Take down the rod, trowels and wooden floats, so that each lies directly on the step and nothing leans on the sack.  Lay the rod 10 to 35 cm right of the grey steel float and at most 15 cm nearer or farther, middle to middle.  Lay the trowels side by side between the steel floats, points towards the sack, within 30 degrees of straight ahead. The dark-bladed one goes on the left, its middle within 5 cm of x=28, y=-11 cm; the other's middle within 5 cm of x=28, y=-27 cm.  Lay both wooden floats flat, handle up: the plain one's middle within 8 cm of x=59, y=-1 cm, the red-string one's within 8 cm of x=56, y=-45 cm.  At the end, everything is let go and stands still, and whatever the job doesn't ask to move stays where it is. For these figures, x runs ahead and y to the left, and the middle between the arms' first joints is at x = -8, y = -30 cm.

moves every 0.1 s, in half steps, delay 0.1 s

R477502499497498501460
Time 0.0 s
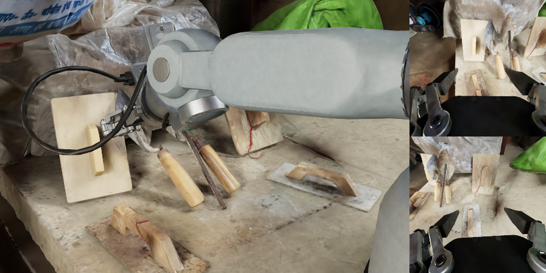C524 R587580496436561547561504579102e704502412 L470574431465559573590499544102e562519317

R454504497494498501460
R408502495492496502460
R376506493489494502460e436586551
R356500494488492507464e423592567
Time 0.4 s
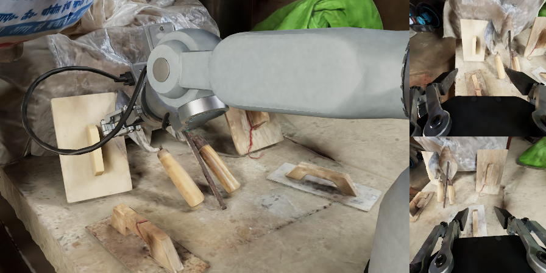C524 R575582494436564542560508580055e697510415 L470574431465559573590499544102e562519317

R355504492488492504477
R361516486488496504490
R364526481490500505500e402564548
R376550470489504502500e408550543
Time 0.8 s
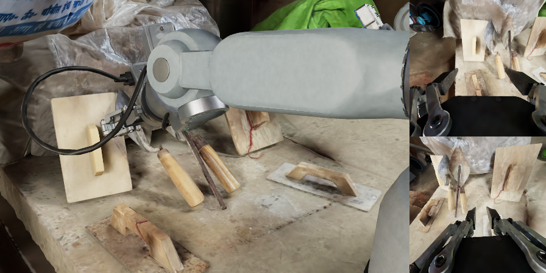C524 R548584492433565535557517580025e679526424 L470574431465559573590499544102e562519317

R383560460492504502500
R390574450489508502500
R397584450490512501500
R402586448490512501500e408520521
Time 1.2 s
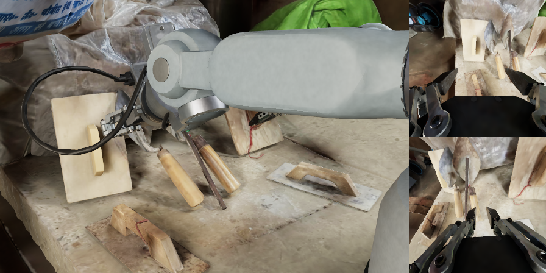C524 R524596485433566534561523575025e659534427 L470574431465559573590499544102e562519317

R408584447490512501500e420520572
R433562464495506497500
R454540475499502497500
R478518490e478504531
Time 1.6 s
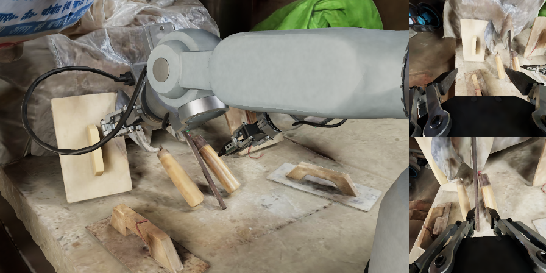C524 R510609477436568535567528569025e645537433 L470574431465559573590499544102e562519317

R492506495e494502520
hold
hold
hold
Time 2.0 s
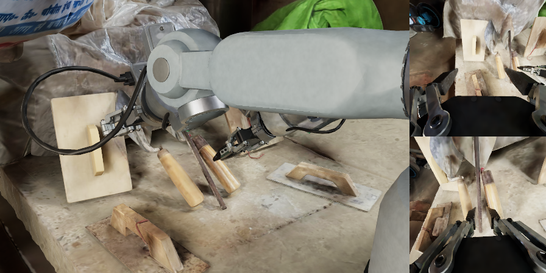C524 R507611475436568536568528568025e642538438 L470574431465559573590499544102e562519317

hold
R493506503
R488512507
R475520510e473500542
R467528514e461500553
R466528519
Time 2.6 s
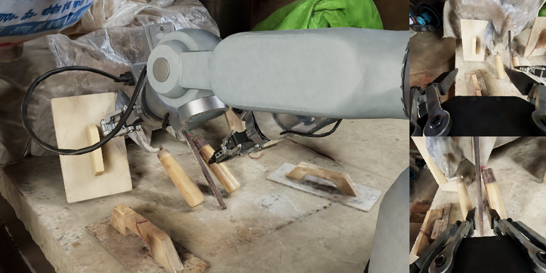C524 R504614476436568536568529567025e639538441 L470574431465559573590499544102e562519317

R469530515
R477522509e468496541
R485514509e479496539
R492508505503498499476
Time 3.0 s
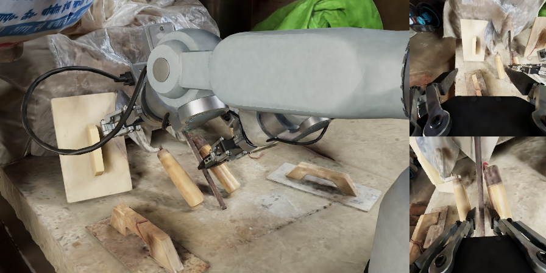C524 R498619479436568536568528568025e631537449 L470574431465559573590499544102e562519317

R497502501502500501476
R501502498500500500486e500498519
R501500498500500500490e500498519
R498500496501498498490
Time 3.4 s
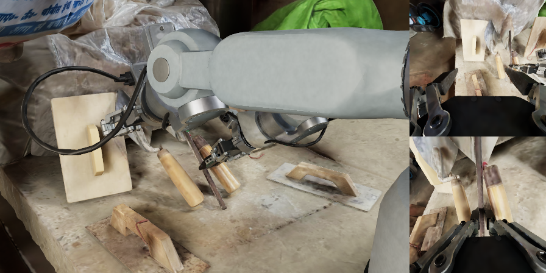C524 R498620480436568537568528568012e630537453 L470574431465559573590499544102e562519317

R499500497500498500490
R509488494
R518478490
R530454479
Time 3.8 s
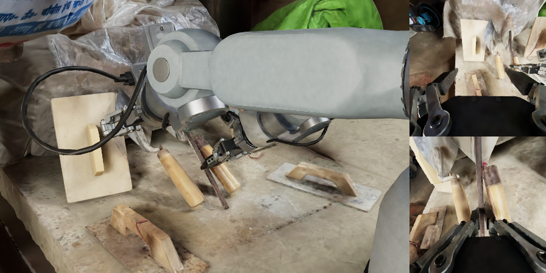C524 R499619480436568536568527568012e633537454 L470574431465559573590499544102e562519317

R540436471e558500521
R529442474e546496528
R511452479
R499470487
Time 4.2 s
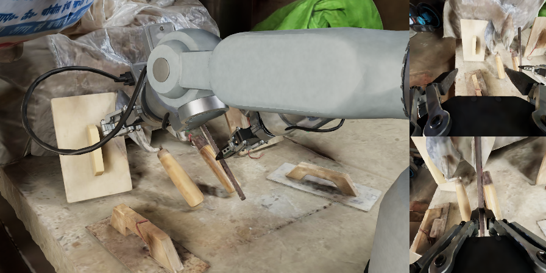C524 R507612477437569536568527568012e641537457 L470574431465559573590499544102e562519317

R497486493
R495494497
R497494498
R497494498
R495494497
R495494497
R495494497
R495494497
R495494497
R497494498
R497496498
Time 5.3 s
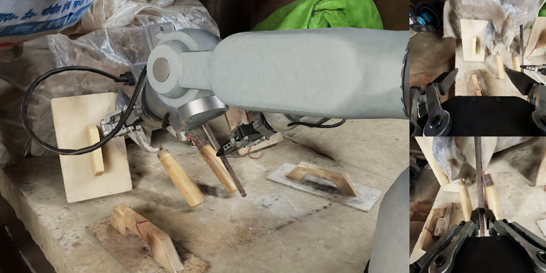C524 R507609476436568536568527568012e643537457 L470574431465559573590499544102e562519317

hold
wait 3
R519496508498500496490
R541494515495500490490
R579486532492500483490
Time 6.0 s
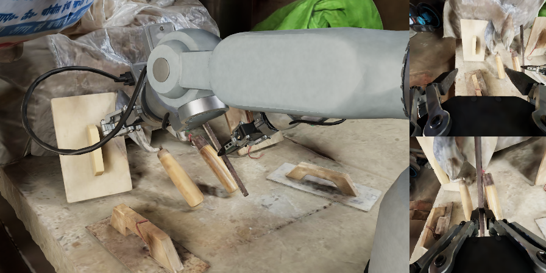C524 R508609475436569535567528569012e644537457 L470574431465559573590499544102e562519317

R603478540491500477490e571482541
R616478545489500476490e575478542
R611480539488498478490
R616490535490500479490
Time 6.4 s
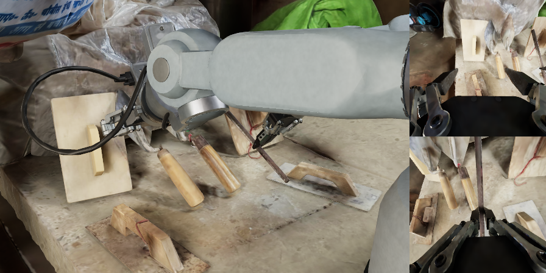C524 R531607482450582528571520567012e658533465 L470574431465559573590499544102e562519317

R620498532491500480490
R624506526491500477490
R624508526491500477490e568450554
R624508526491498480490e567440565
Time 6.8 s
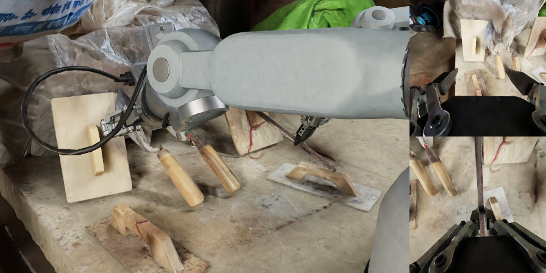C524 R557608487465591521574514566012e673526470 L470574431465559573590499544102e562519317

R624508533494498480490
R622510525491498477490
R625514524491498477490e551434550
R615520529493500481490e543432554
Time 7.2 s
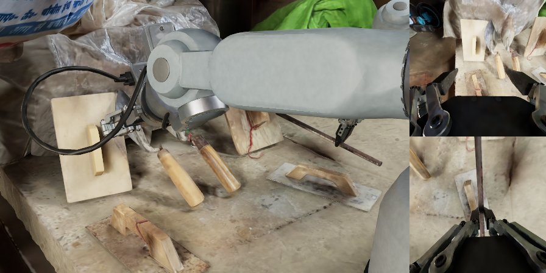C524 R582611492479597514574507566012e685515480 L470574431465559573590499544102e562519317

R605526530495498482490
R585542524494498487490
R577556524496500488490
R561566520498502492490e498482525
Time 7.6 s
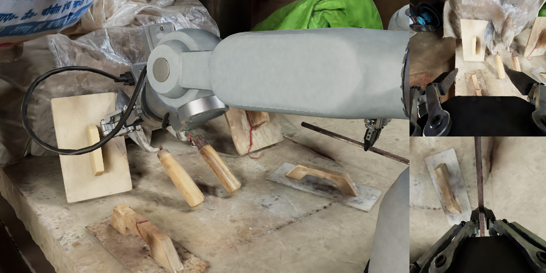C524 R600617497488599509574502567012e692505487 L470574431465559573590499544102e562519317

R545570519e488488526
R529560519
R523552515
R512536510
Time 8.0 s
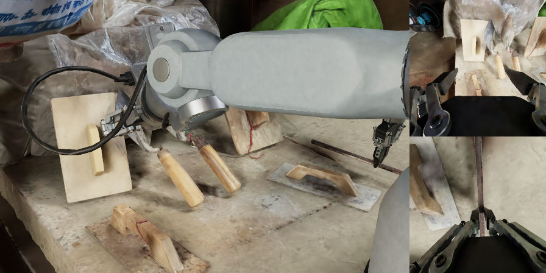C524 R607629499491599509574501567012e690504490 L470574431465559573590499544102e562519317

R511522509
R505508508e492494516
R503502507e494492517
R503500507
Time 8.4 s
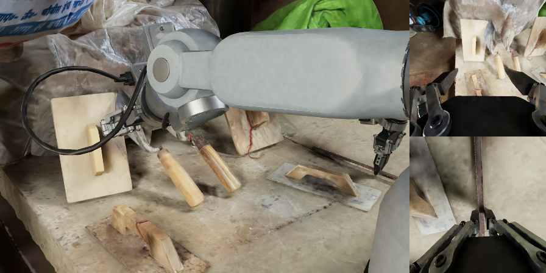C524 R609634499491599509575501567012e689505490 L470574431465559573590499544102e562519317

R503500507
R504500505
R504500505
R504500505
R504500505
R502500504
hold
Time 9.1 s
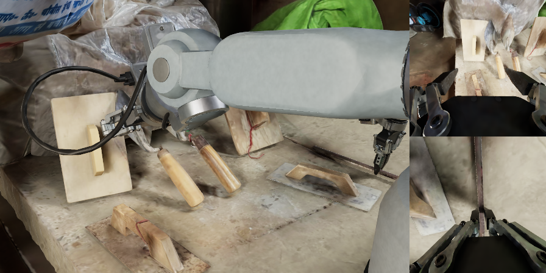C524 R609634500491599509575501567012e688505491 L470574431465559573590499544102e562519317

hold
hold
R500500500500500500522
R500500500500500500522
R500500500500498500517
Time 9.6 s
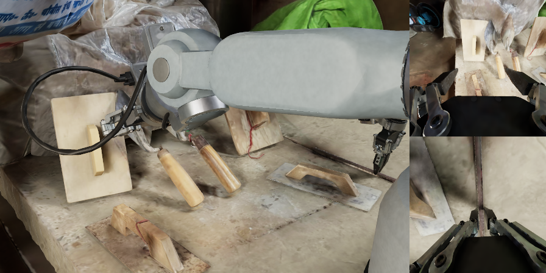C524 R609634500491599509575501567021e688505491 L470574431465559573590499544102e562519317

R500500500500498500505
hold
R502500497
R502502497
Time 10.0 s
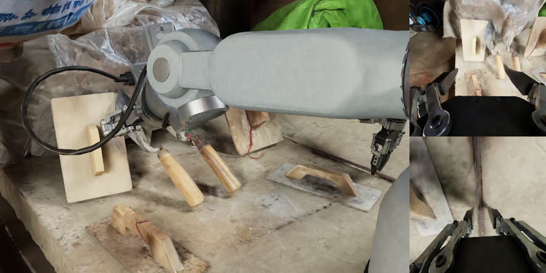C524 R609634501491599509575501567032e688505491 L470574431465559573590499544102e562519317

R502490494502500501500
R503478492504502505500
R493456493513504513500
R485442497521504516500
R463442498526504522515
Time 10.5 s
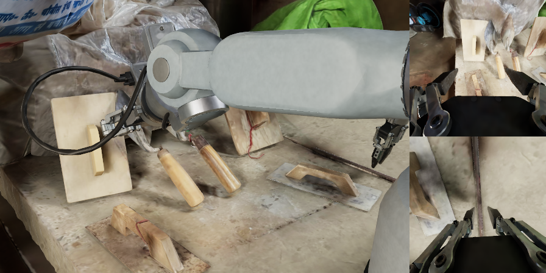C524 R608627502485597518576500565032e692502491 L470574431465559573590499544102e562519317

R446446506530506527515
R429458511533508531510
R413466517538508534500
R407476523539508532500
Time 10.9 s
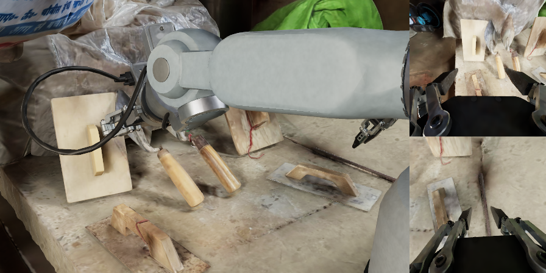C524 R594616507467584543579500561046e693504487 L470574431465559573590499544102e562519317

R409482529540508531500
R404486540538508530500
R405488548536510528500
R401490557538510530500e416576443
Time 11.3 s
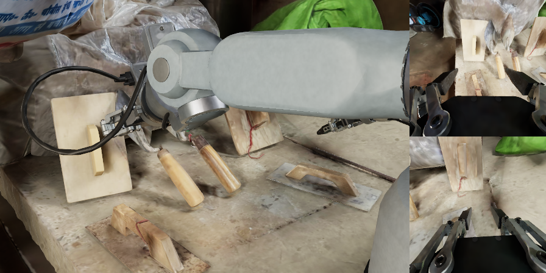C524 R576610513454562564582502558046e685516479 L470574431465559573590499544102e562519317

R399494561536508528500e401572440
R408498564534510525500
R409496567534510525500
R434500550525508516500
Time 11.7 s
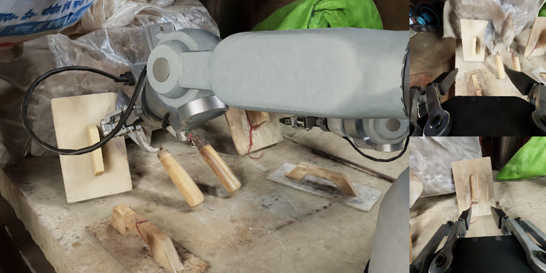C524 R551606525447527581584507553046e663531468 L470574431465559573590499544102e562519317

R461506534516504508500e426520471
R489506521508502503500e468510479
R503508509
R505504503
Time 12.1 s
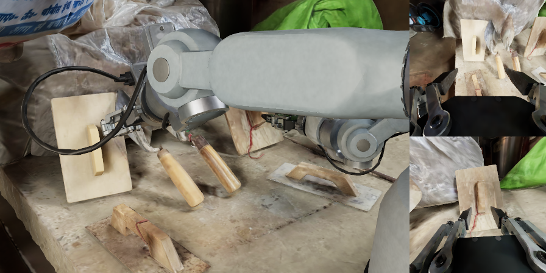C524 R543605531447515584585507552046e649535463 L470574431465559573590499544102e562519317

hold
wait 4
R496504507
R490508515
R482514536500502500500
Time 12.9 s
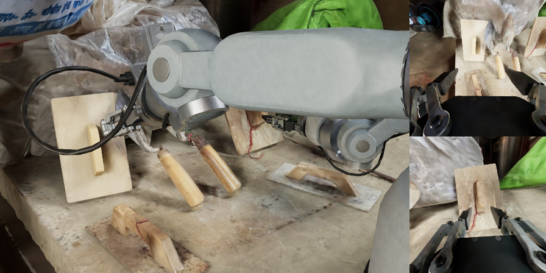C524 R543606531448515584585507552046e649535463 L470574431465559573590499544102e562519317

R476518549500504500500
R476516551
R478512548
R486508536e468500498
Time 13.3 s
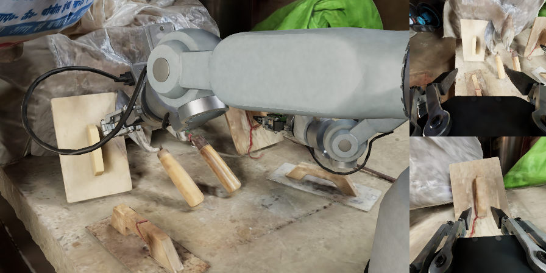C524 R538609539448515584586508551046e640535465 L470574431465559573590499544102e562519317

R491504525e478500493
R500504512498502499460
R503502507498502499460
R501498503500502500466
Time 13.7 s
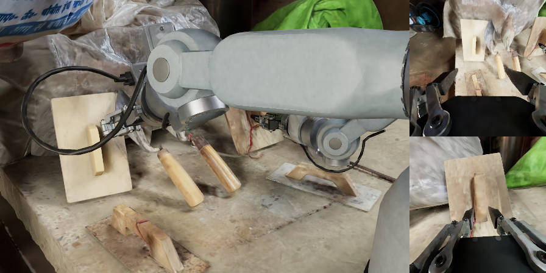C524 R536611544449515585586507551035e635535464 L470574431465559573590499544102e562519317

R502500501500502500481
R503500502500500500480
R502500504500500500480
hold
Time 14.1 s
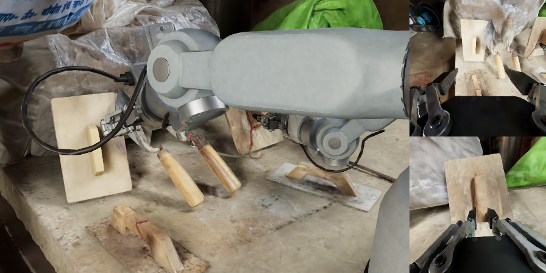C524 R536610544449515585586507550021e635535464 L470574431465559573590499544102e562519317

R505496496
R508492491
R513484480
R511476472
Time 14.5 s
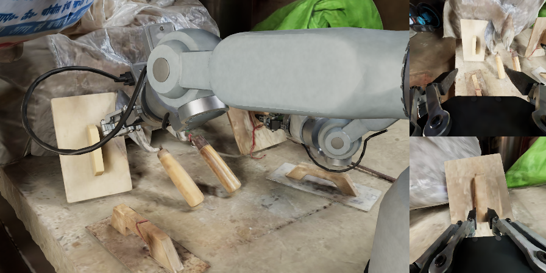C524 R538610543450516585587507550021e636535464 L470574431465559573590499544102e562519317

R506478476
R502482482
R498488492
R496492495
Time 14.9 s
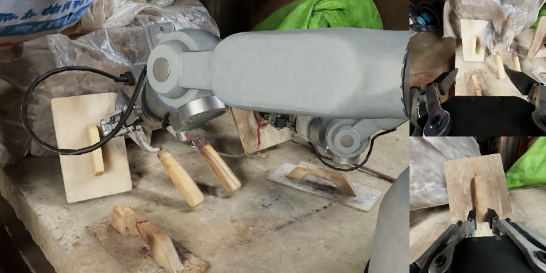C524 R541607539450516585587507550021e643535463 L470574431465559573590499544102e562519317

R495494497
R495494497
R496494499
R496494499
R496494499
R494494498
R494494498
R496496499
R496496499
R496496499
R496496499
R496496499
R497496501
R497496501
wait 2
R505496496497496498490
R512494493492494495490
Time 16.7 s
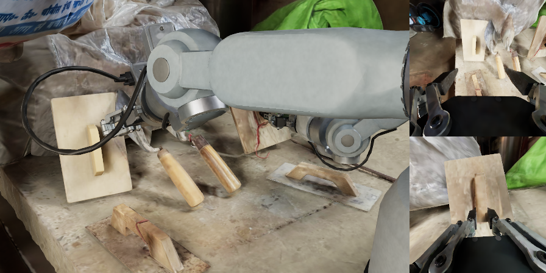C524 R540607539449516584586507551021e645535464 L470574431465559573590499544102e562519317

R518498483480488487490
R516502472471482481490
R509496472468480479490
R501500472466480478490
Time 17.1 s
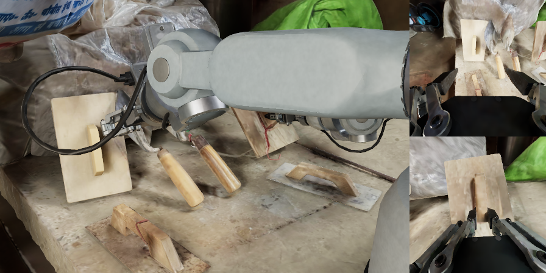C524 R544609535445536575581505558021e658532469 L470574431465559573590499544102e562519317

R492500483468484477490
R488506492469488475490
R476510508470494473490e472498525
R470518521469498470490e444506521
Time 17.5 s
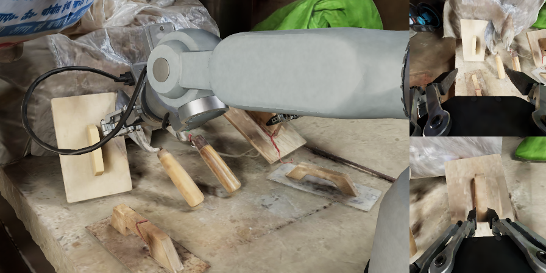C524 R543613531448564556576504565021e663528477 L470574431465559573590499544102e562519317

R464524529471504474490
R465528539475508476490
R471532541480510480490
R475530539484510485490
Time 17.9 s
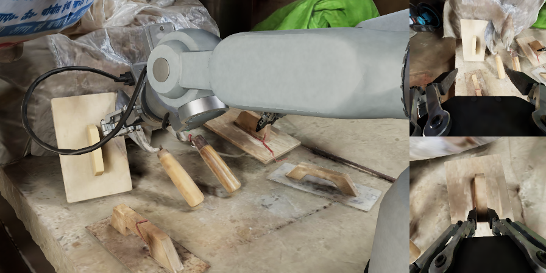C524 R537618534461582543577503564021e650529480 L470574431465559573590499544102e562519317

R481532533489510488490e429484532
R484530528490508489490e435480534
R488526526494504491490
R491524518494504494490
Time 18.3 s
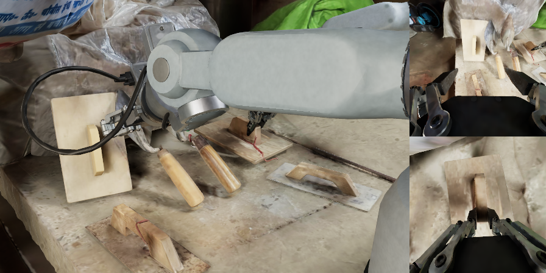C524 R532624540472589537581501559021e634526486 L470574431465559573590499544102e562519317

R498520511496504495490
R499514504e484486521
R500508500e496486521
R503504499
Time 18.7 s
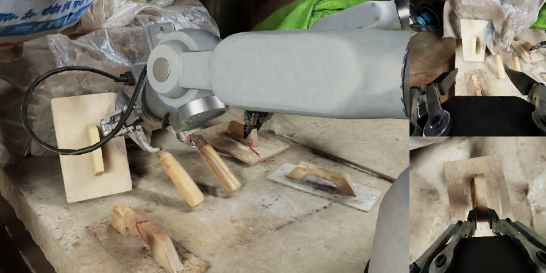C524 R530627543475590535582501557021e629524488 L470574431465559573590499544102e562519317

R502504497
R503504499
R503504499
R503504499
R504504498
R504504498
R503504499
R503504499
R504504498
R502502497
R504502498
R504504498
R502504497
R502502497
R502502497
R502504497
R502504497
R502502497
R502502497
R502504497
R502504497
R502502497
R502502497
R502504497498500499536
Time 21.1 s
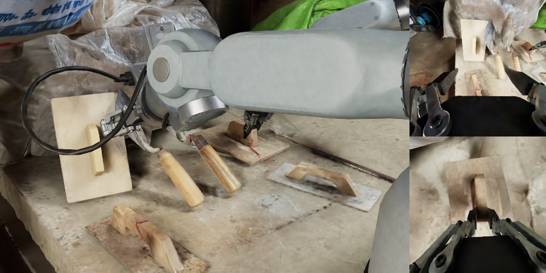C524 R530627543475590535582500558021e629524489 L470574431465559573590499544102e562519317

R502504497498500499536
R502504497500500500530
R505504496498500499512
R506506494
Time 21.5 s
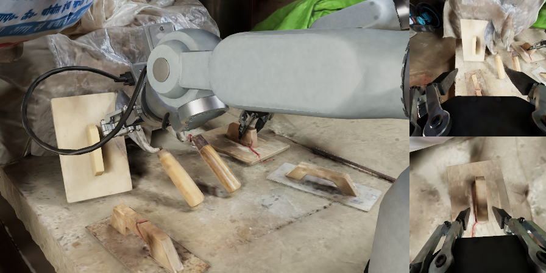C524 R530627543474590536582501558053e628523489 L470574431465559573590499544102e562519317

R506506494
R505506496
R505506496
R507492493499500502500
R510478488502498504500
R514452468505496508500
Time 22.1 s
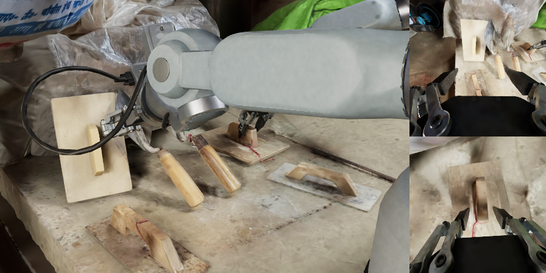C524 R530626543474590536582501558056e629523489 L470574431465559573590499544102e562519317

R511434450507492512500e580498509
R495418430510488518500e582496506
R487414417511486519500
R477414397512484522500
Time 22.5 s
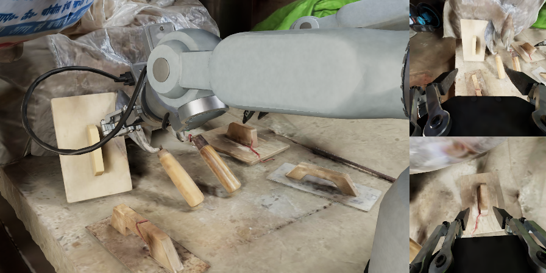C524 R531610535463583541578504562056e645523491 L470574431465559573590499544102e562519317

R473412394515484524500
R468438388514482526500
R463464388512482525500
R459510390514484523500
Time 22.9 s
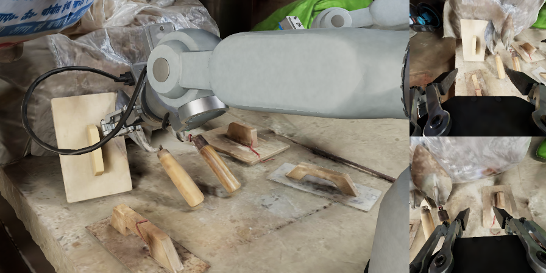C524 R524594516444569546569510571056e654525486 L470574431465559573590499544102e562519317

R451538392514484523500
R454576394514484519500
R456592407515486517500e457538427
R474582433508490510500e464528441
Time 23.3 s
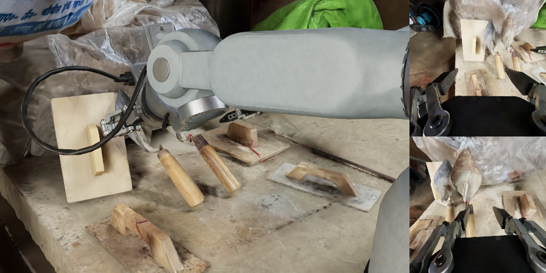C524 R511598496426550545558513580056e651530478 L470574431465559573590499544102e562519317

R492564457503494502500
R502534487
R504518491
R506508499
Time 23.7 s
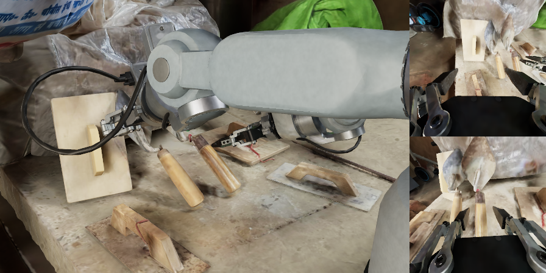C524 R508607488422545544554512583056e645533471 L470574431465559573590499544102e562519317

R506506499
R506506499
R506506499
R506506499
R506506499
R504506498
R503506499
R503504499
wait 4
R493508503
R486512507497500501500
R469516515
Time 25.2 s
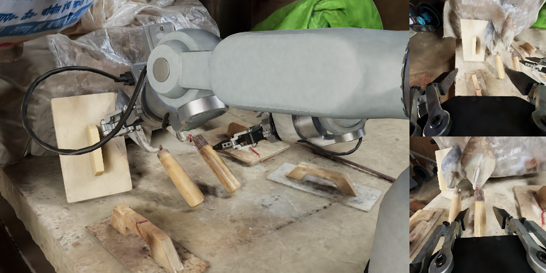C524 R508609488423546543554512583056e644533471 L470574431465559573590499544102e562519317

R458520525498502503500
R456522527
R464524529
R475516524
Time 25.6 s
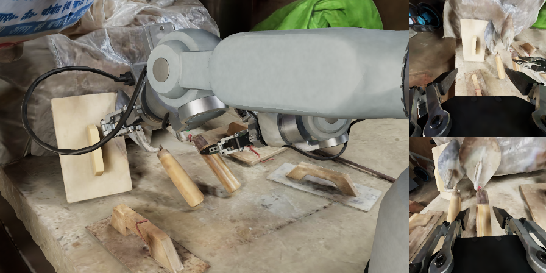C524 R500613491422546542554515583056e637534469 L470574431465559573590499544102e562519317

R484508518
R491502511498502499460e484494513
R495498508499502502460e489494517
R493494503502498501460
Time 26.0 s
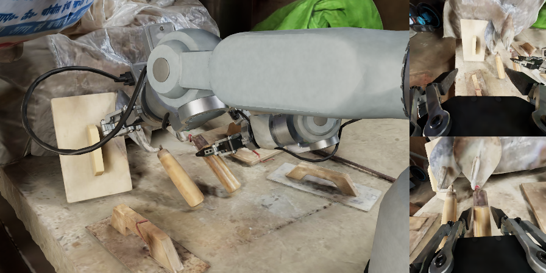C524 R498616493423547543555515582040e632533470 L470574431465559573590499544102e562519317

R498496503500500500468
R498496503500500500468
R498496503500500500468
R498496503
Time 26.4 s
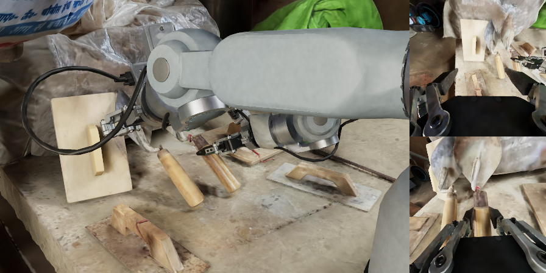C524 R497615493423547543554515583034e632533471 L470574431465559573590499544102e562519317

R495496504
R495496504
R496496502
R505490496
R515486488
R527470477
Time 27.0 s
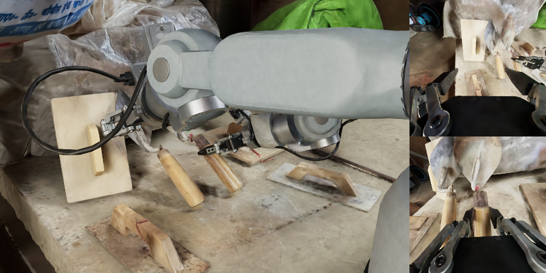C524 R499615493423548543555514582034e633533471 L470574431465559573590499544102e562519317

R532452466
R520454470
R506464476
R499476487
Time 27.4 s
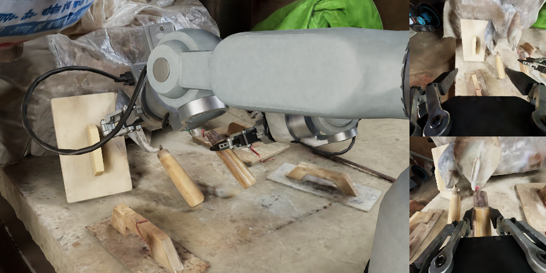C524 R506610489423548543555514582034e641533473 L470574431465559573590499544102e562519317

R497486498
R493490500
R493492500
R493492500
R493492500
R493492500
R493490500
R494492501
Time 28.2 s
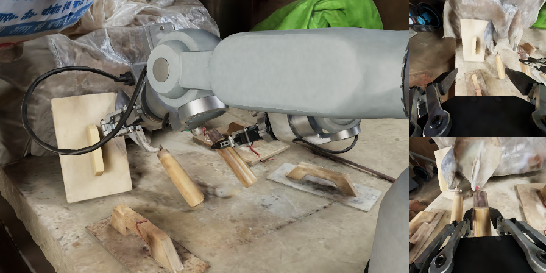C524 R506609488423548543555515582034e643533473 L470574431465559573590499544102e562519317

R494492501
R494492501
R494492501
R494492501
R494492501
R497494501
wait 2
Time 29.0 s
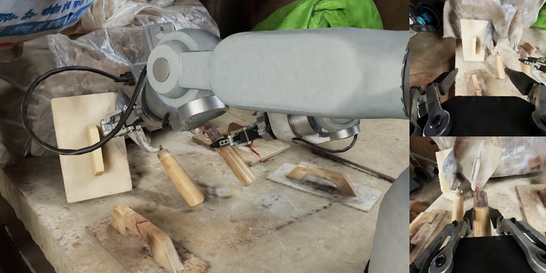C524 R505608488423547543554515583034e642532473 L470574431465559573590499544102e562519317

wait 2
R515500491495502490490
R532502480489502481490
R561500458479502467490
R584500445471504453490
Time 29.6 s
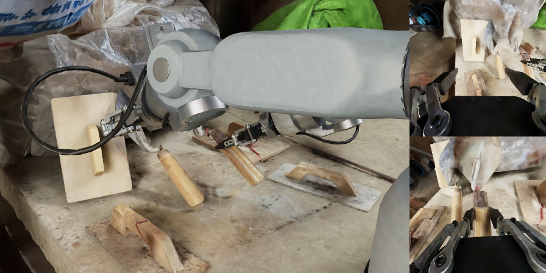C524 R511609485430558541557513581034e645532474 L470574431465559573590499544102e562519317

R587498440469504452490
R581500438469504452490
R586518444471504450490
R581528445469504452490
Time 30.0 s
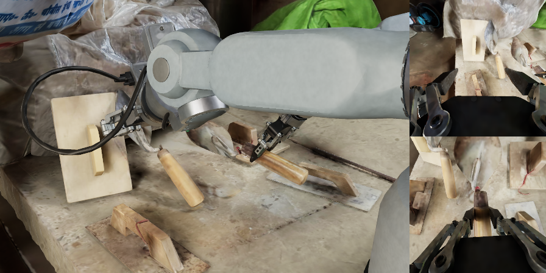C524 R530612473459587527564506577034e648532473 L470574431465559573590499544102e562519317

R571540453476502460490
R563548462482502469490e477498509
R550554471488502478490e481492526
R530552486495500485490
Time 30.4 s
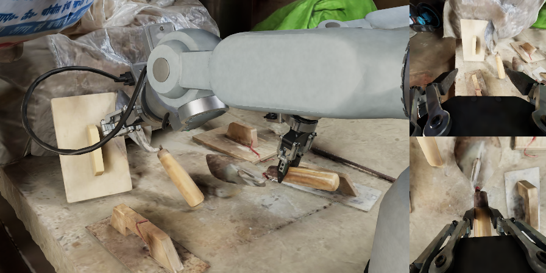C524 R543618464483598512567503574034e645533470 L470574431465559573590499544102e562519317

R517538492497500493490
R511528490e489490528
R508516495e490488530
R508508503
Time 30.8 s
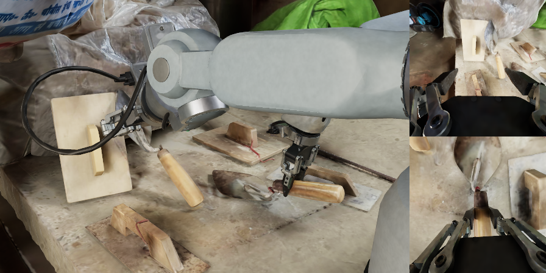C524 R546626462488599510567501574034e642532474 L470574431465559573590499544102e562519317

R503502499
R504502498
R504502498
R504504498
R504504498
R504502498
R504502498
R504502498
R504502498
R504502498
R504502498
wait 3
R501502498500498500524
R501502498500500500524
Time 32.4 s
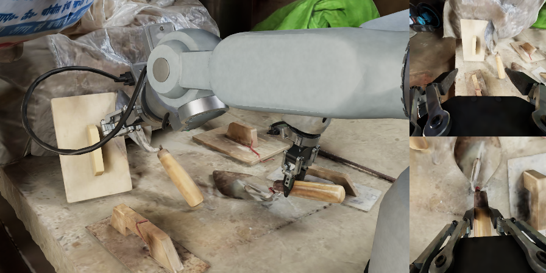C524 R547626462488599510567501574035e642531476 L470574431465559573590499544102e562519317

R501502498500500500520
R500500500500500500507
hold
hold
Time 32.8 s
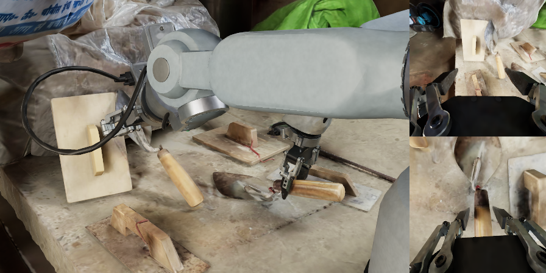C524 R547626462488599510566501575056e642531476 L470574431465559573590499544102e562519317

hold
hold
L510510514499496502460
L519520529499490504460
R502486501e490488530 L543536562499482504465
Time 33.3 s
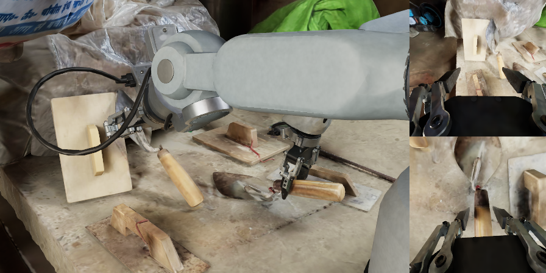C524 R547626462488599510566501575056e642531476 L469575431463559572589500545092e563519317

R504472498e492482538 L555550581500476507484
R506442509505498503500 L563558598500478507494
R513424509504498505500 L555566595498478506500e521534571
R527418520505496510500 L545572596499480504500e497532570
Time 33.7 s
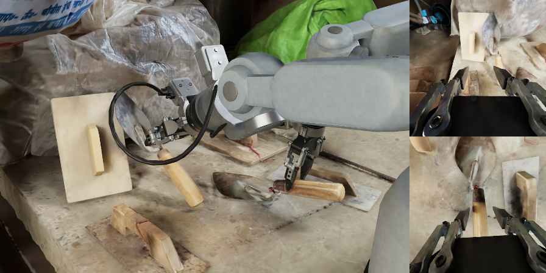C524 R549619463488599511566499575056e644528483 L479586447446557562579507561057e576527333

R536420533509492515500e563458560 L545580596499484504500
R553424551514490519500e585440572 L538582592498486503500
R555424562516486523500 L531582585498486503500e480528590
R563430565516486523500 L517560561499490502500e462520559
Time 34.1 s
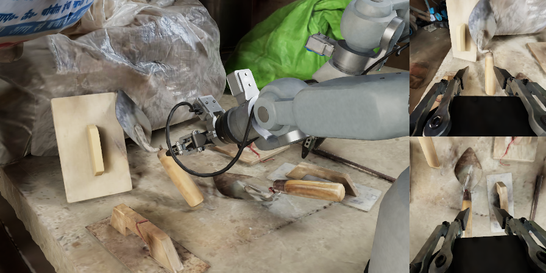C524 R558603472477595518562500579056e658519493 L486601465436554554569511571057e577534349

R565434561515486521500 L517544544497496501500
R550454540510490514500 L506520520
R533470526506494509500 L506508509e464502493
R512486508501496506500 Le465502484
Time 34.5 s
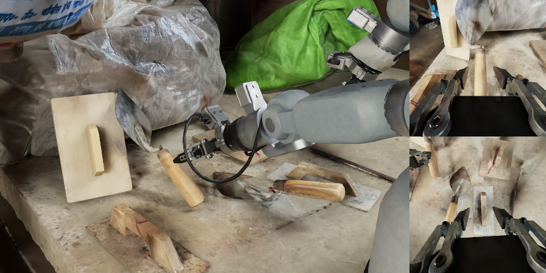C524 R569592484463590525555500583056e677504501 L488608472433555551566511574057e573536358

R506496502 L499498504
R498498496 L504500505
hold
hold
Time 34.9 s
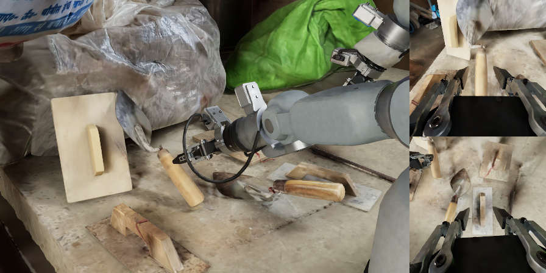C524 R570591484462589525554500584056e679502501 L488608472433554551566512574057e568536356

hold
L495506508
L487510513
L476518522e449506517
L467528529e431506525
L463526531
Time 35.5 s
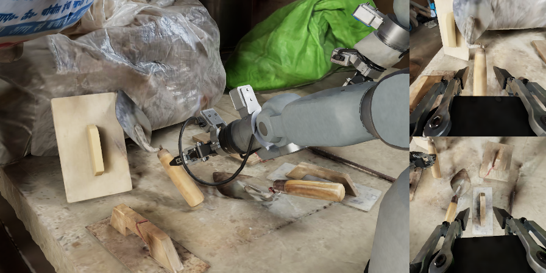C524 R570591484462589525554500584056e679502501 L485611475433555551566511574057e564537359

L467526529
L476522518e455500521
L486514510e454498508
L492506505499504502460
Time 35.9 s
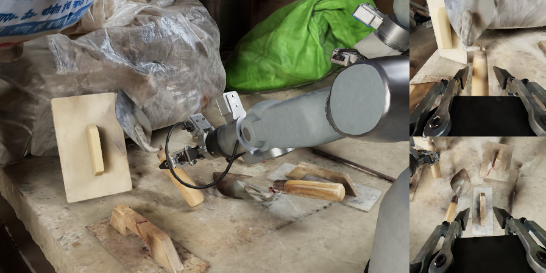C524 R570591484461589525554500584056e679502501 L479615480433554551566511574057e555537365

L499502504500502500460
L498502499500500500460
L500502500500500500468e487498498
L500502500500500500468e487498498
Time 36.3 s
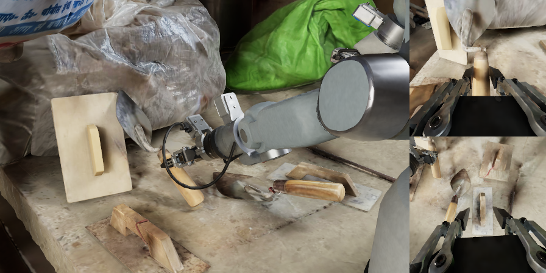C524 R570591484461589525554500584056e679502501 L479616480434554552567512574034e551537364

L502500501500500500468
L503498492
L505496484497500498490
L508490465494500494490
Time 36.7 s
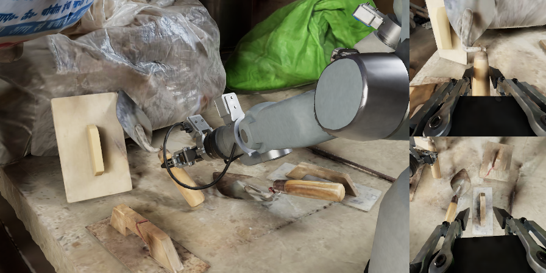C524 R570591484461589525554500584056e679502501 L479616480434555551567512573034e550537363

L509482453494500494490e482488443
L505476448496500495490e477486440
L511472457495502497490
L513478473
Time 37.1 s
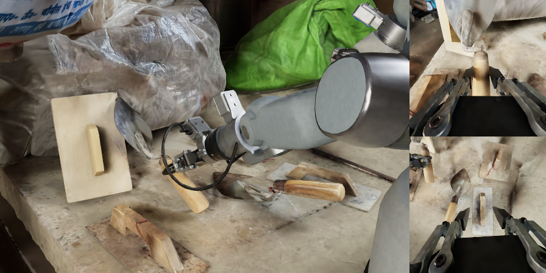C524 R570591484461589525554500584056e679502501 L481614469437561548567513573034e548535353

L505484482499500497490
L497488491
L493488500
L495492504
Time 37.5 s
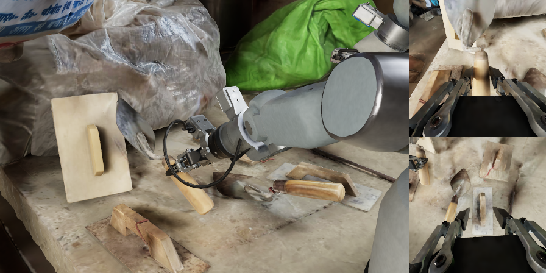C524 R570591484461589525554500584056e679502501 L483613466438563547568513572034e548534349

L496494502
L496494502
L496494502
L496494502
L496494502
L496494502
L499496502
hold
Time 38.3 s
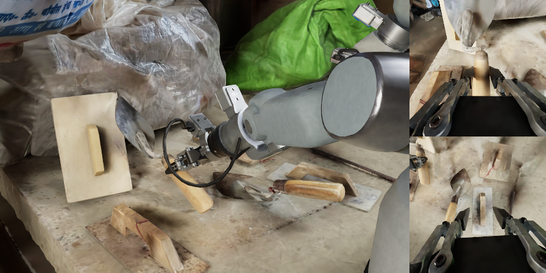C524 R570591484461589525554500584056e679502501 L483612466438562548568513572034e548534349

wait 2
L519500486497500491490
L539500473493502481490
L572504444487504465490
L597508425481504452490
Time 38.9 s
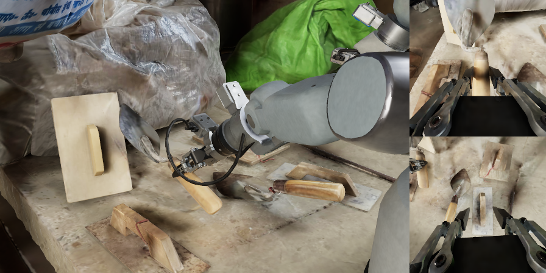C524 R570591484461589525554500584057e679502501 L489613462446571545570508571034e549533345

L602518421481502449490
L597528425481502452490
L581546431485502461490e476484470
L568556439487502468490e461482475
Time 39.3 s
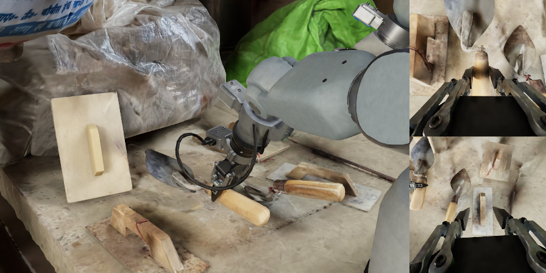C524 R570591484461589525554500584057e679502501 L507617448473590535571494570034e553530337

L544560455489504481490
L532556473493502488490
L517542485497500493490e465492499
L509528489e453488498
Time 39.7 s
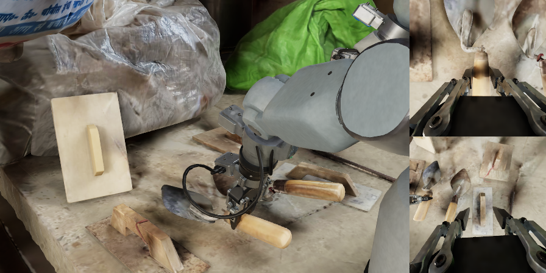C524 R570591484461589525554500584057e679502501 L517629439489595530570486570034e547528334

L500514493
L504506498
L506504499
L503502499
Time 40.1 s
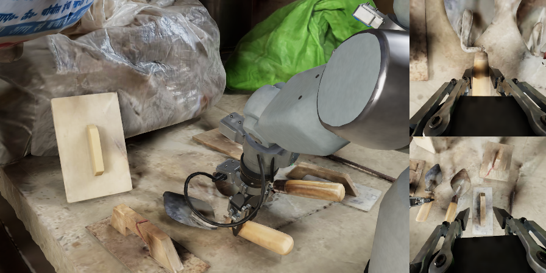C524 R570591484461589525554500584057e679502501 L518631438489595529570487570034e542527334

hold
hold
L503502499
L503502499
L503502499
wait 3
L501500498500500500524
L501500498500500500524
L500500500500500500520
L499502497500500500506
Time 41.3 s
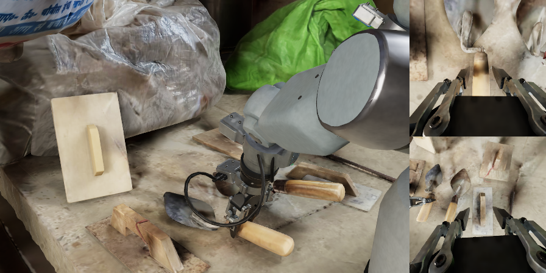C524 R570591484461589525554500584057e679502501 L518631438489595529570487570053e542527334

hold
L501502496
L501502496
L500490493501502503500
L502476489504502505500
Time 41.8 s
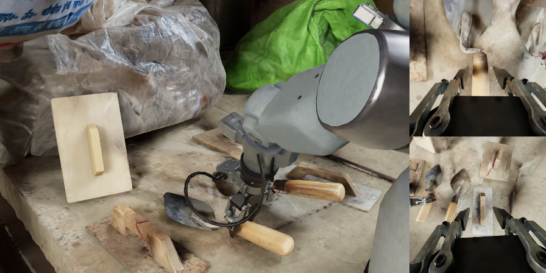C524 R570591484461589525554500584057e679502501 L518631439490595530570486570056e542527334

L492458487510504511500
L483444486515506514500e451452447
L457444496519510519491e435446450
L439450506521514523491
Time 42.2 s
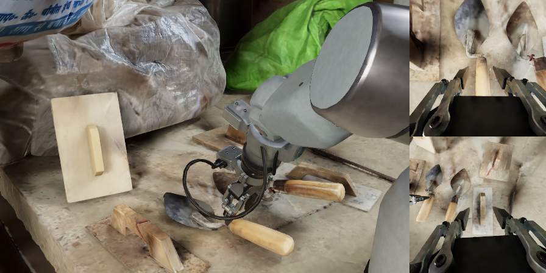C524 R570591484461589525554500584057e679502501 L514621438482590539574486566055e537521326

L416460519526514526493
L394468524528514530500
L380480527526512529500
L376484529526512529500
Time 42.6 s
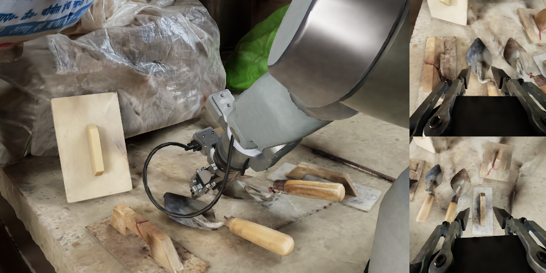C524 R570591484461589525554500584057e679502501 L496612444471575559583489555047e528514322

L373488534524510530500
L373496534520510528500
L375500543521510526500
L370504542521508526500e491542576
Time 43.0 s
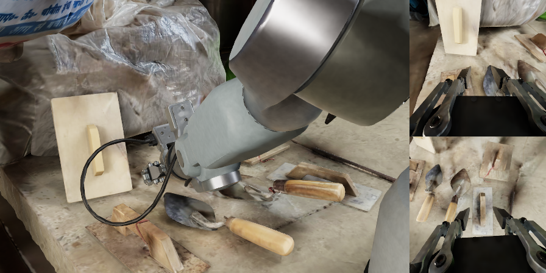C524 R570591484461589525554500584057e679502501 L472608454464554576589496546047e523516329

L376506541519506522500e492542590
L375506538519504522500
L401506524512504518500
L432512509505500510500
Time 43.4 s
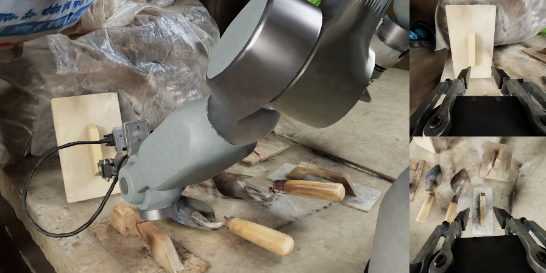C524 R570591484461589525554500584057e679502501 L452606464462536585592503539047e520523345

L468512498
L491510496
L501506496
L502504497
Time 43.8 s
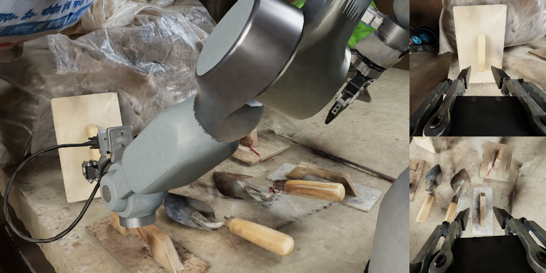C524 R570591484461589525554500584057e679502501 L443607465461532586592506540047e518524354

L502504497
L502504497
L501504496
L501506496
L501504496
L501504496
L502504497
L502504497
L502504497
L502504497
L501502496
L499502497
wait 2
L497506508
L495510516
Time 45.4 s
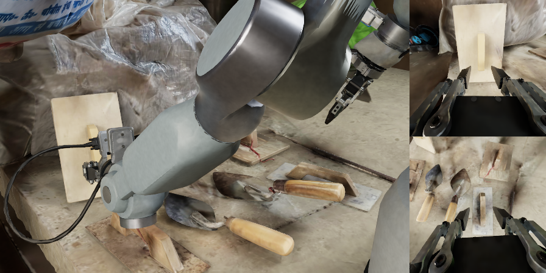C524 R570591484461589525554500584057e679502501 L443608465461532586592506540047e518524355

L489518531
L481524540
L477524542
L474522536
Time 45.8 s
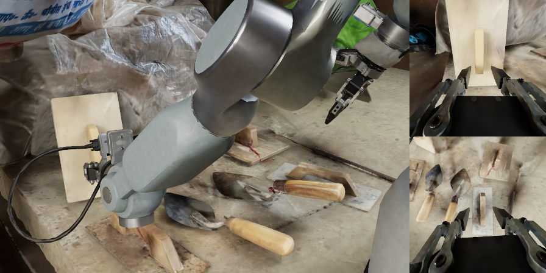C524 R570591484461589525554500584057e679502501 L442611472461532587592506539047e518526365

L480516523
L485510512
L492506502498500499460
L497502501498500499460
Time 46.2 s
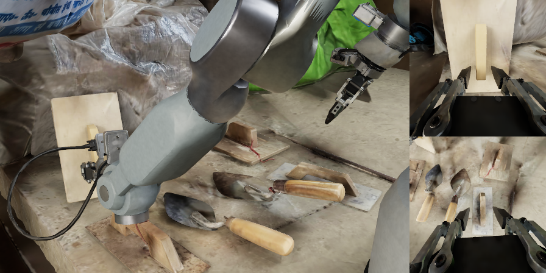C524 R570591484461589525554500584057e679502501 L439614477461532586592506539041e516525376

L498500499500500500465
L500500500500500500483
L499500502500500500482
L499500502500500500482
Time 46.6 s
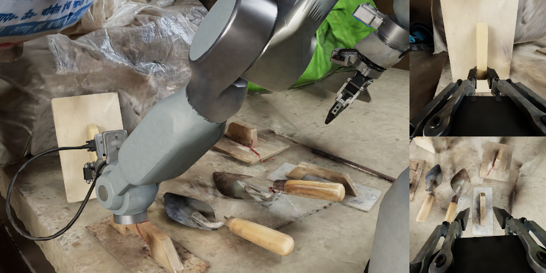C524 R570591484461589525554500584057e679502501 L439614477461533586592506539019e516525376

L500496493498500499490
L501492484497500498490
L503484466496500495490
L503476459494500494490
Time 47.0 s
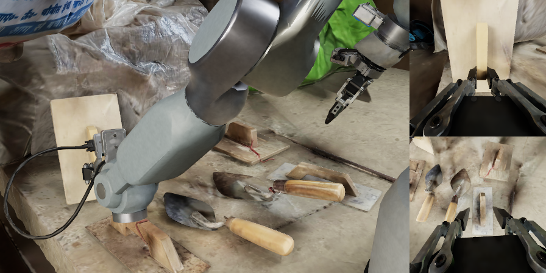C524 R570591484461589525554500584057e679502501 L439614475461535586592506539019e516525373

L502472471
L503472488501502498490
L504484501
L497488501
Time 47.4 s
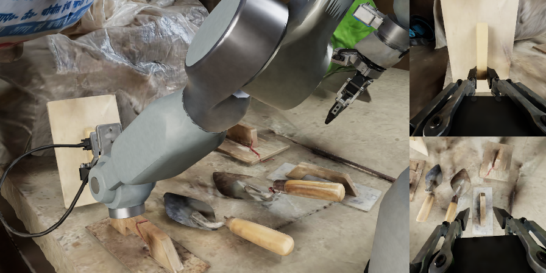C524 R570591484461589525554500584057e679502501 L440612468463540584592504538019e516524359

L495490504
L493492503
L493492503
L493492503
L493490503
L493490503
L493490503
L493490503
L493492503
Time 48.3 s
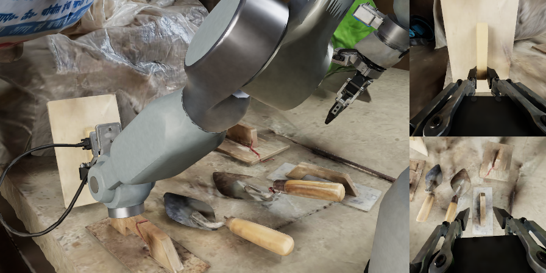C524 R570591484461589525554500584057e679502501 L440611468464540584592504538019e515524358

L496494502
L498496503
L498496503
L498496503
L498496503
L498496503
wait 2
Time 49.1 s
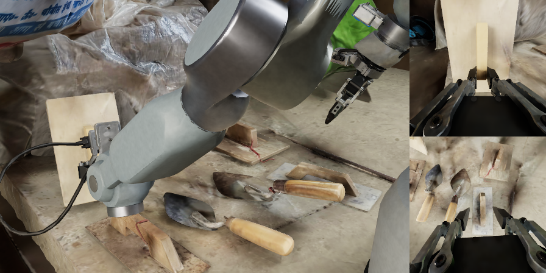C524 R570591484461589525554500584057e679502501 L439610468463539584592504538019e515523358

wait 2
L498496492497498498490
L499492483495498497490
L492494464485494493490
L488502449476488489490
L487498451471484486490
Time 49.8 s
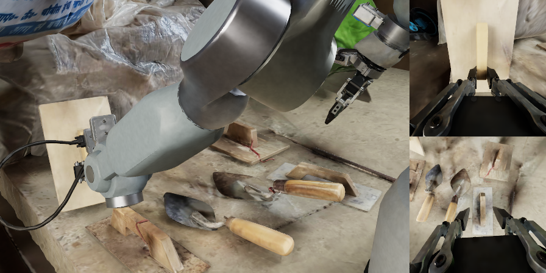C524 R570591484461589525554500584057e679502501 L437611462461548579590503543019e514521352

L487500461470482483490
L488500478470480483490
L484502485471476481490
L481498500473474480490
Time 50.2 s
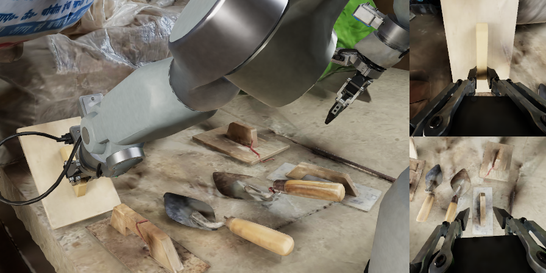C524 R570591484461589525554500584057e679502501 L434613453458567561584503554019e512518346

L478498507474474481490
L481500521475474479490
L480508523473472475490
L484512532478476476490
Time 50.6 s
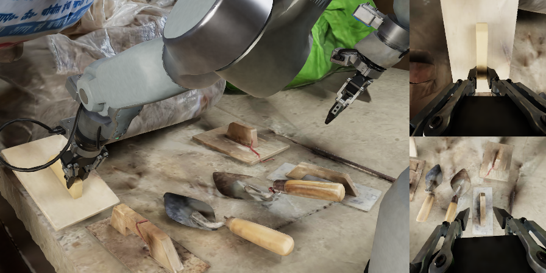C524 R570591484461589525554500584057e679502501 L431614454462586533570504571019e509519360

L486518536479480477490
L494526524479494484490
L494528517484506492490
L501532513493512493490
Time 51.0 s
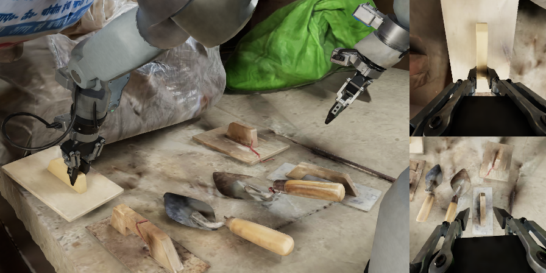C524 R570591484461589525554500584057e679502501 L430618463473594520563502577019e500512381

L505532510496516495490
L500530507498518499490e492480538
L500528507500516500490e494482534
L494524498498510503490
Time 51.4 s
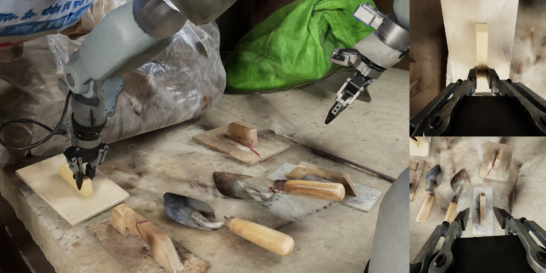C524 R570591484461589525554500584057e679502501 L432623468479595522571499571019e498508390

L491524496496506502490
L493520496
L492512490
L493508488
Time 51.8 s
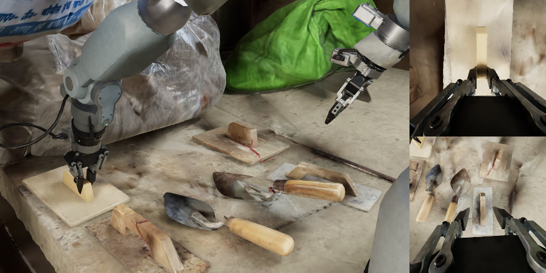C524 R570591484461589525554500584057e679502501 L431627470479595524575500566019e500506399

L496506488
L496506488
L496506488
L499504490
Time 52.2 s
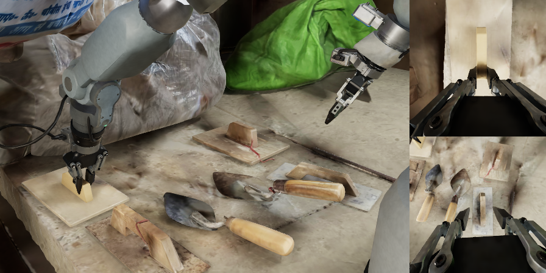C524 R570591484461589525554500584057e679502501 L430627470479595523575500567019e500506400

L499504490
L499504490
L501504491
L501504491
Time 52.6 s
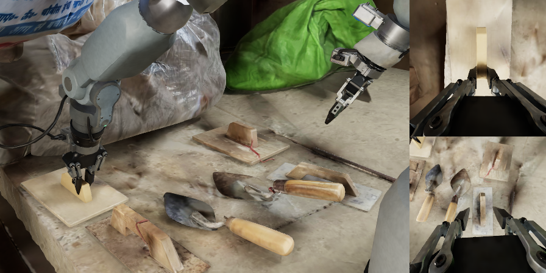C524 R570591484461589525554500584057e679502501 L430627470479595523574501567019e500506400

L501504491
L502504494
L502504494
L502504494
L502504494
L502504494
L502504497
L502504497
L502504494
L502504494
L502504497
L501504496
L502504494
L502502494
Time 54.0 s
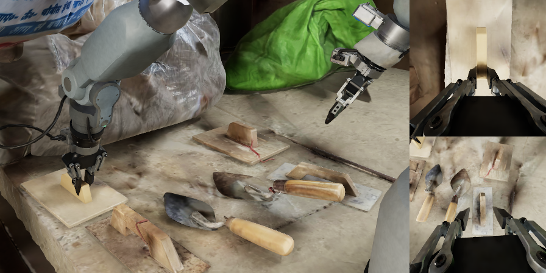C524 R570591484461589525554500584057e679502501 L430627469479595523575501567019e500506400

L502502497
L502504497
L502502497500500500538
L502502497500500500538
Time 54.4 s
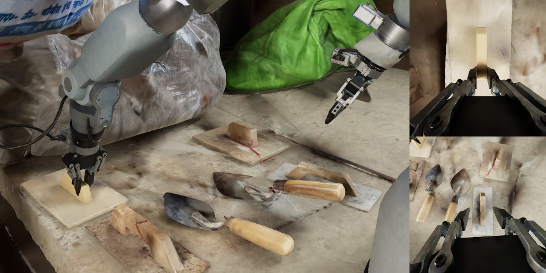C524 R570591484461589525554500584057e679502501 L430627469478595523575501567021e500506400

L502504497500500500532
L503506495498500499513
L504506493
L503504495
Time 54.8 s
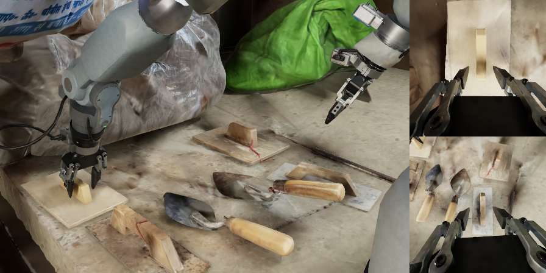C524 R570591484461589525554500584057e679502501 L430627470478595523574501567055e500506399

L502504494
L502504494
L504494493
L506484494
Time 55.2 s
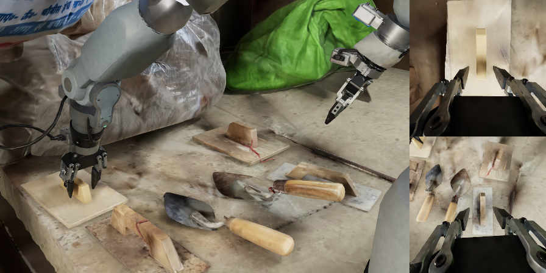C524 R570591484461589525554500584057e679502501 L430627469478595523574501567055e499506398

L513468492
L522458488503502499500
L532450480509504504500
L542450475512504508500
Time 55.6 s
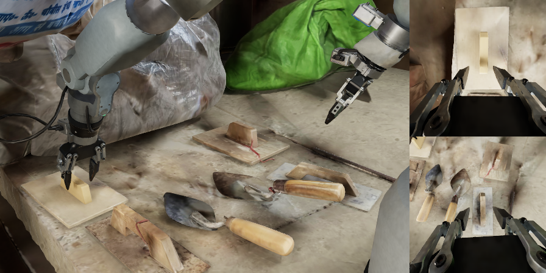C524 R570591484461589525554500584057e679502501 L430619466476594524574502568055e495506384

L555454467514504511500e486486367
L563452465519504515500e491474368
L555470464514506511500
L550486475508506505500
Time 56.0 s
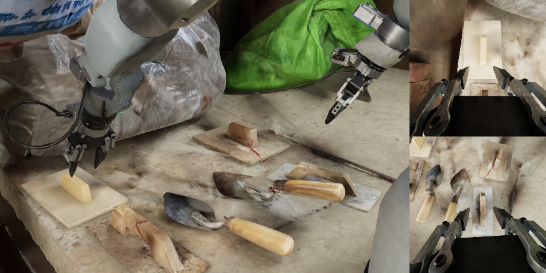C524 R570591484461589525554500584057e679502501 L437608459467588534574501568055e493503359

L526494489
L513502494
L507504497
L503504495
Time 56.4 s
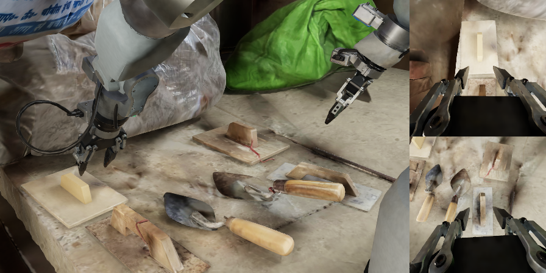C524 R570591484461589525554500584057e679502501 L441607457466586537575501566055e494502353

L503506495
L503506495
L503506495
L503506495
L503506495
L503506495
L502504497
L502504497
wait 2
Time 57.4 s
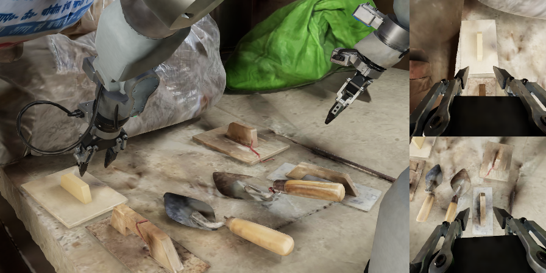C524 R570591484461589525554500584057e679502501 L442607457466586537575501566055e494502352

hold
hold
hold
hold
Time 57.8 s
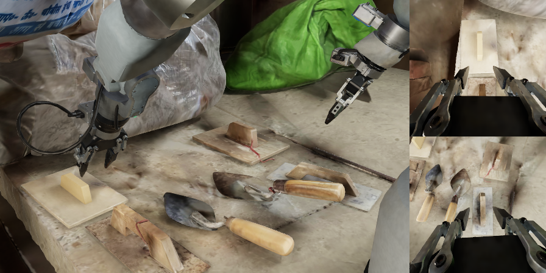C524 R570591484461589525554500584057e679502501 L442607456466586537575501566055e494502352

hold
hold
hold
hold
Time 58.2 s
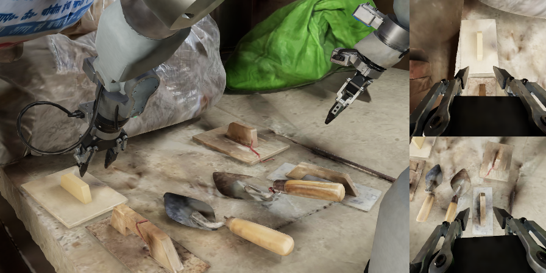C524 R570591484461589525554500584057e679502501 L442607456466587537575501566055e494502352

hold
hold
hold
hold
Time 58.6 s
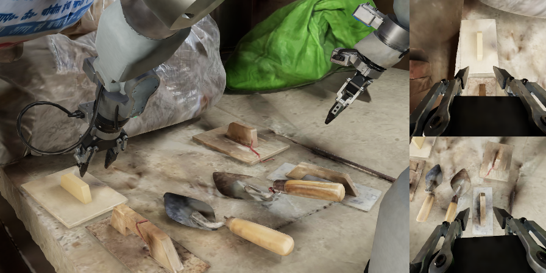C524 R570591484461589525554500584057e679502501 L442607456466587537575501566055e494502352

done
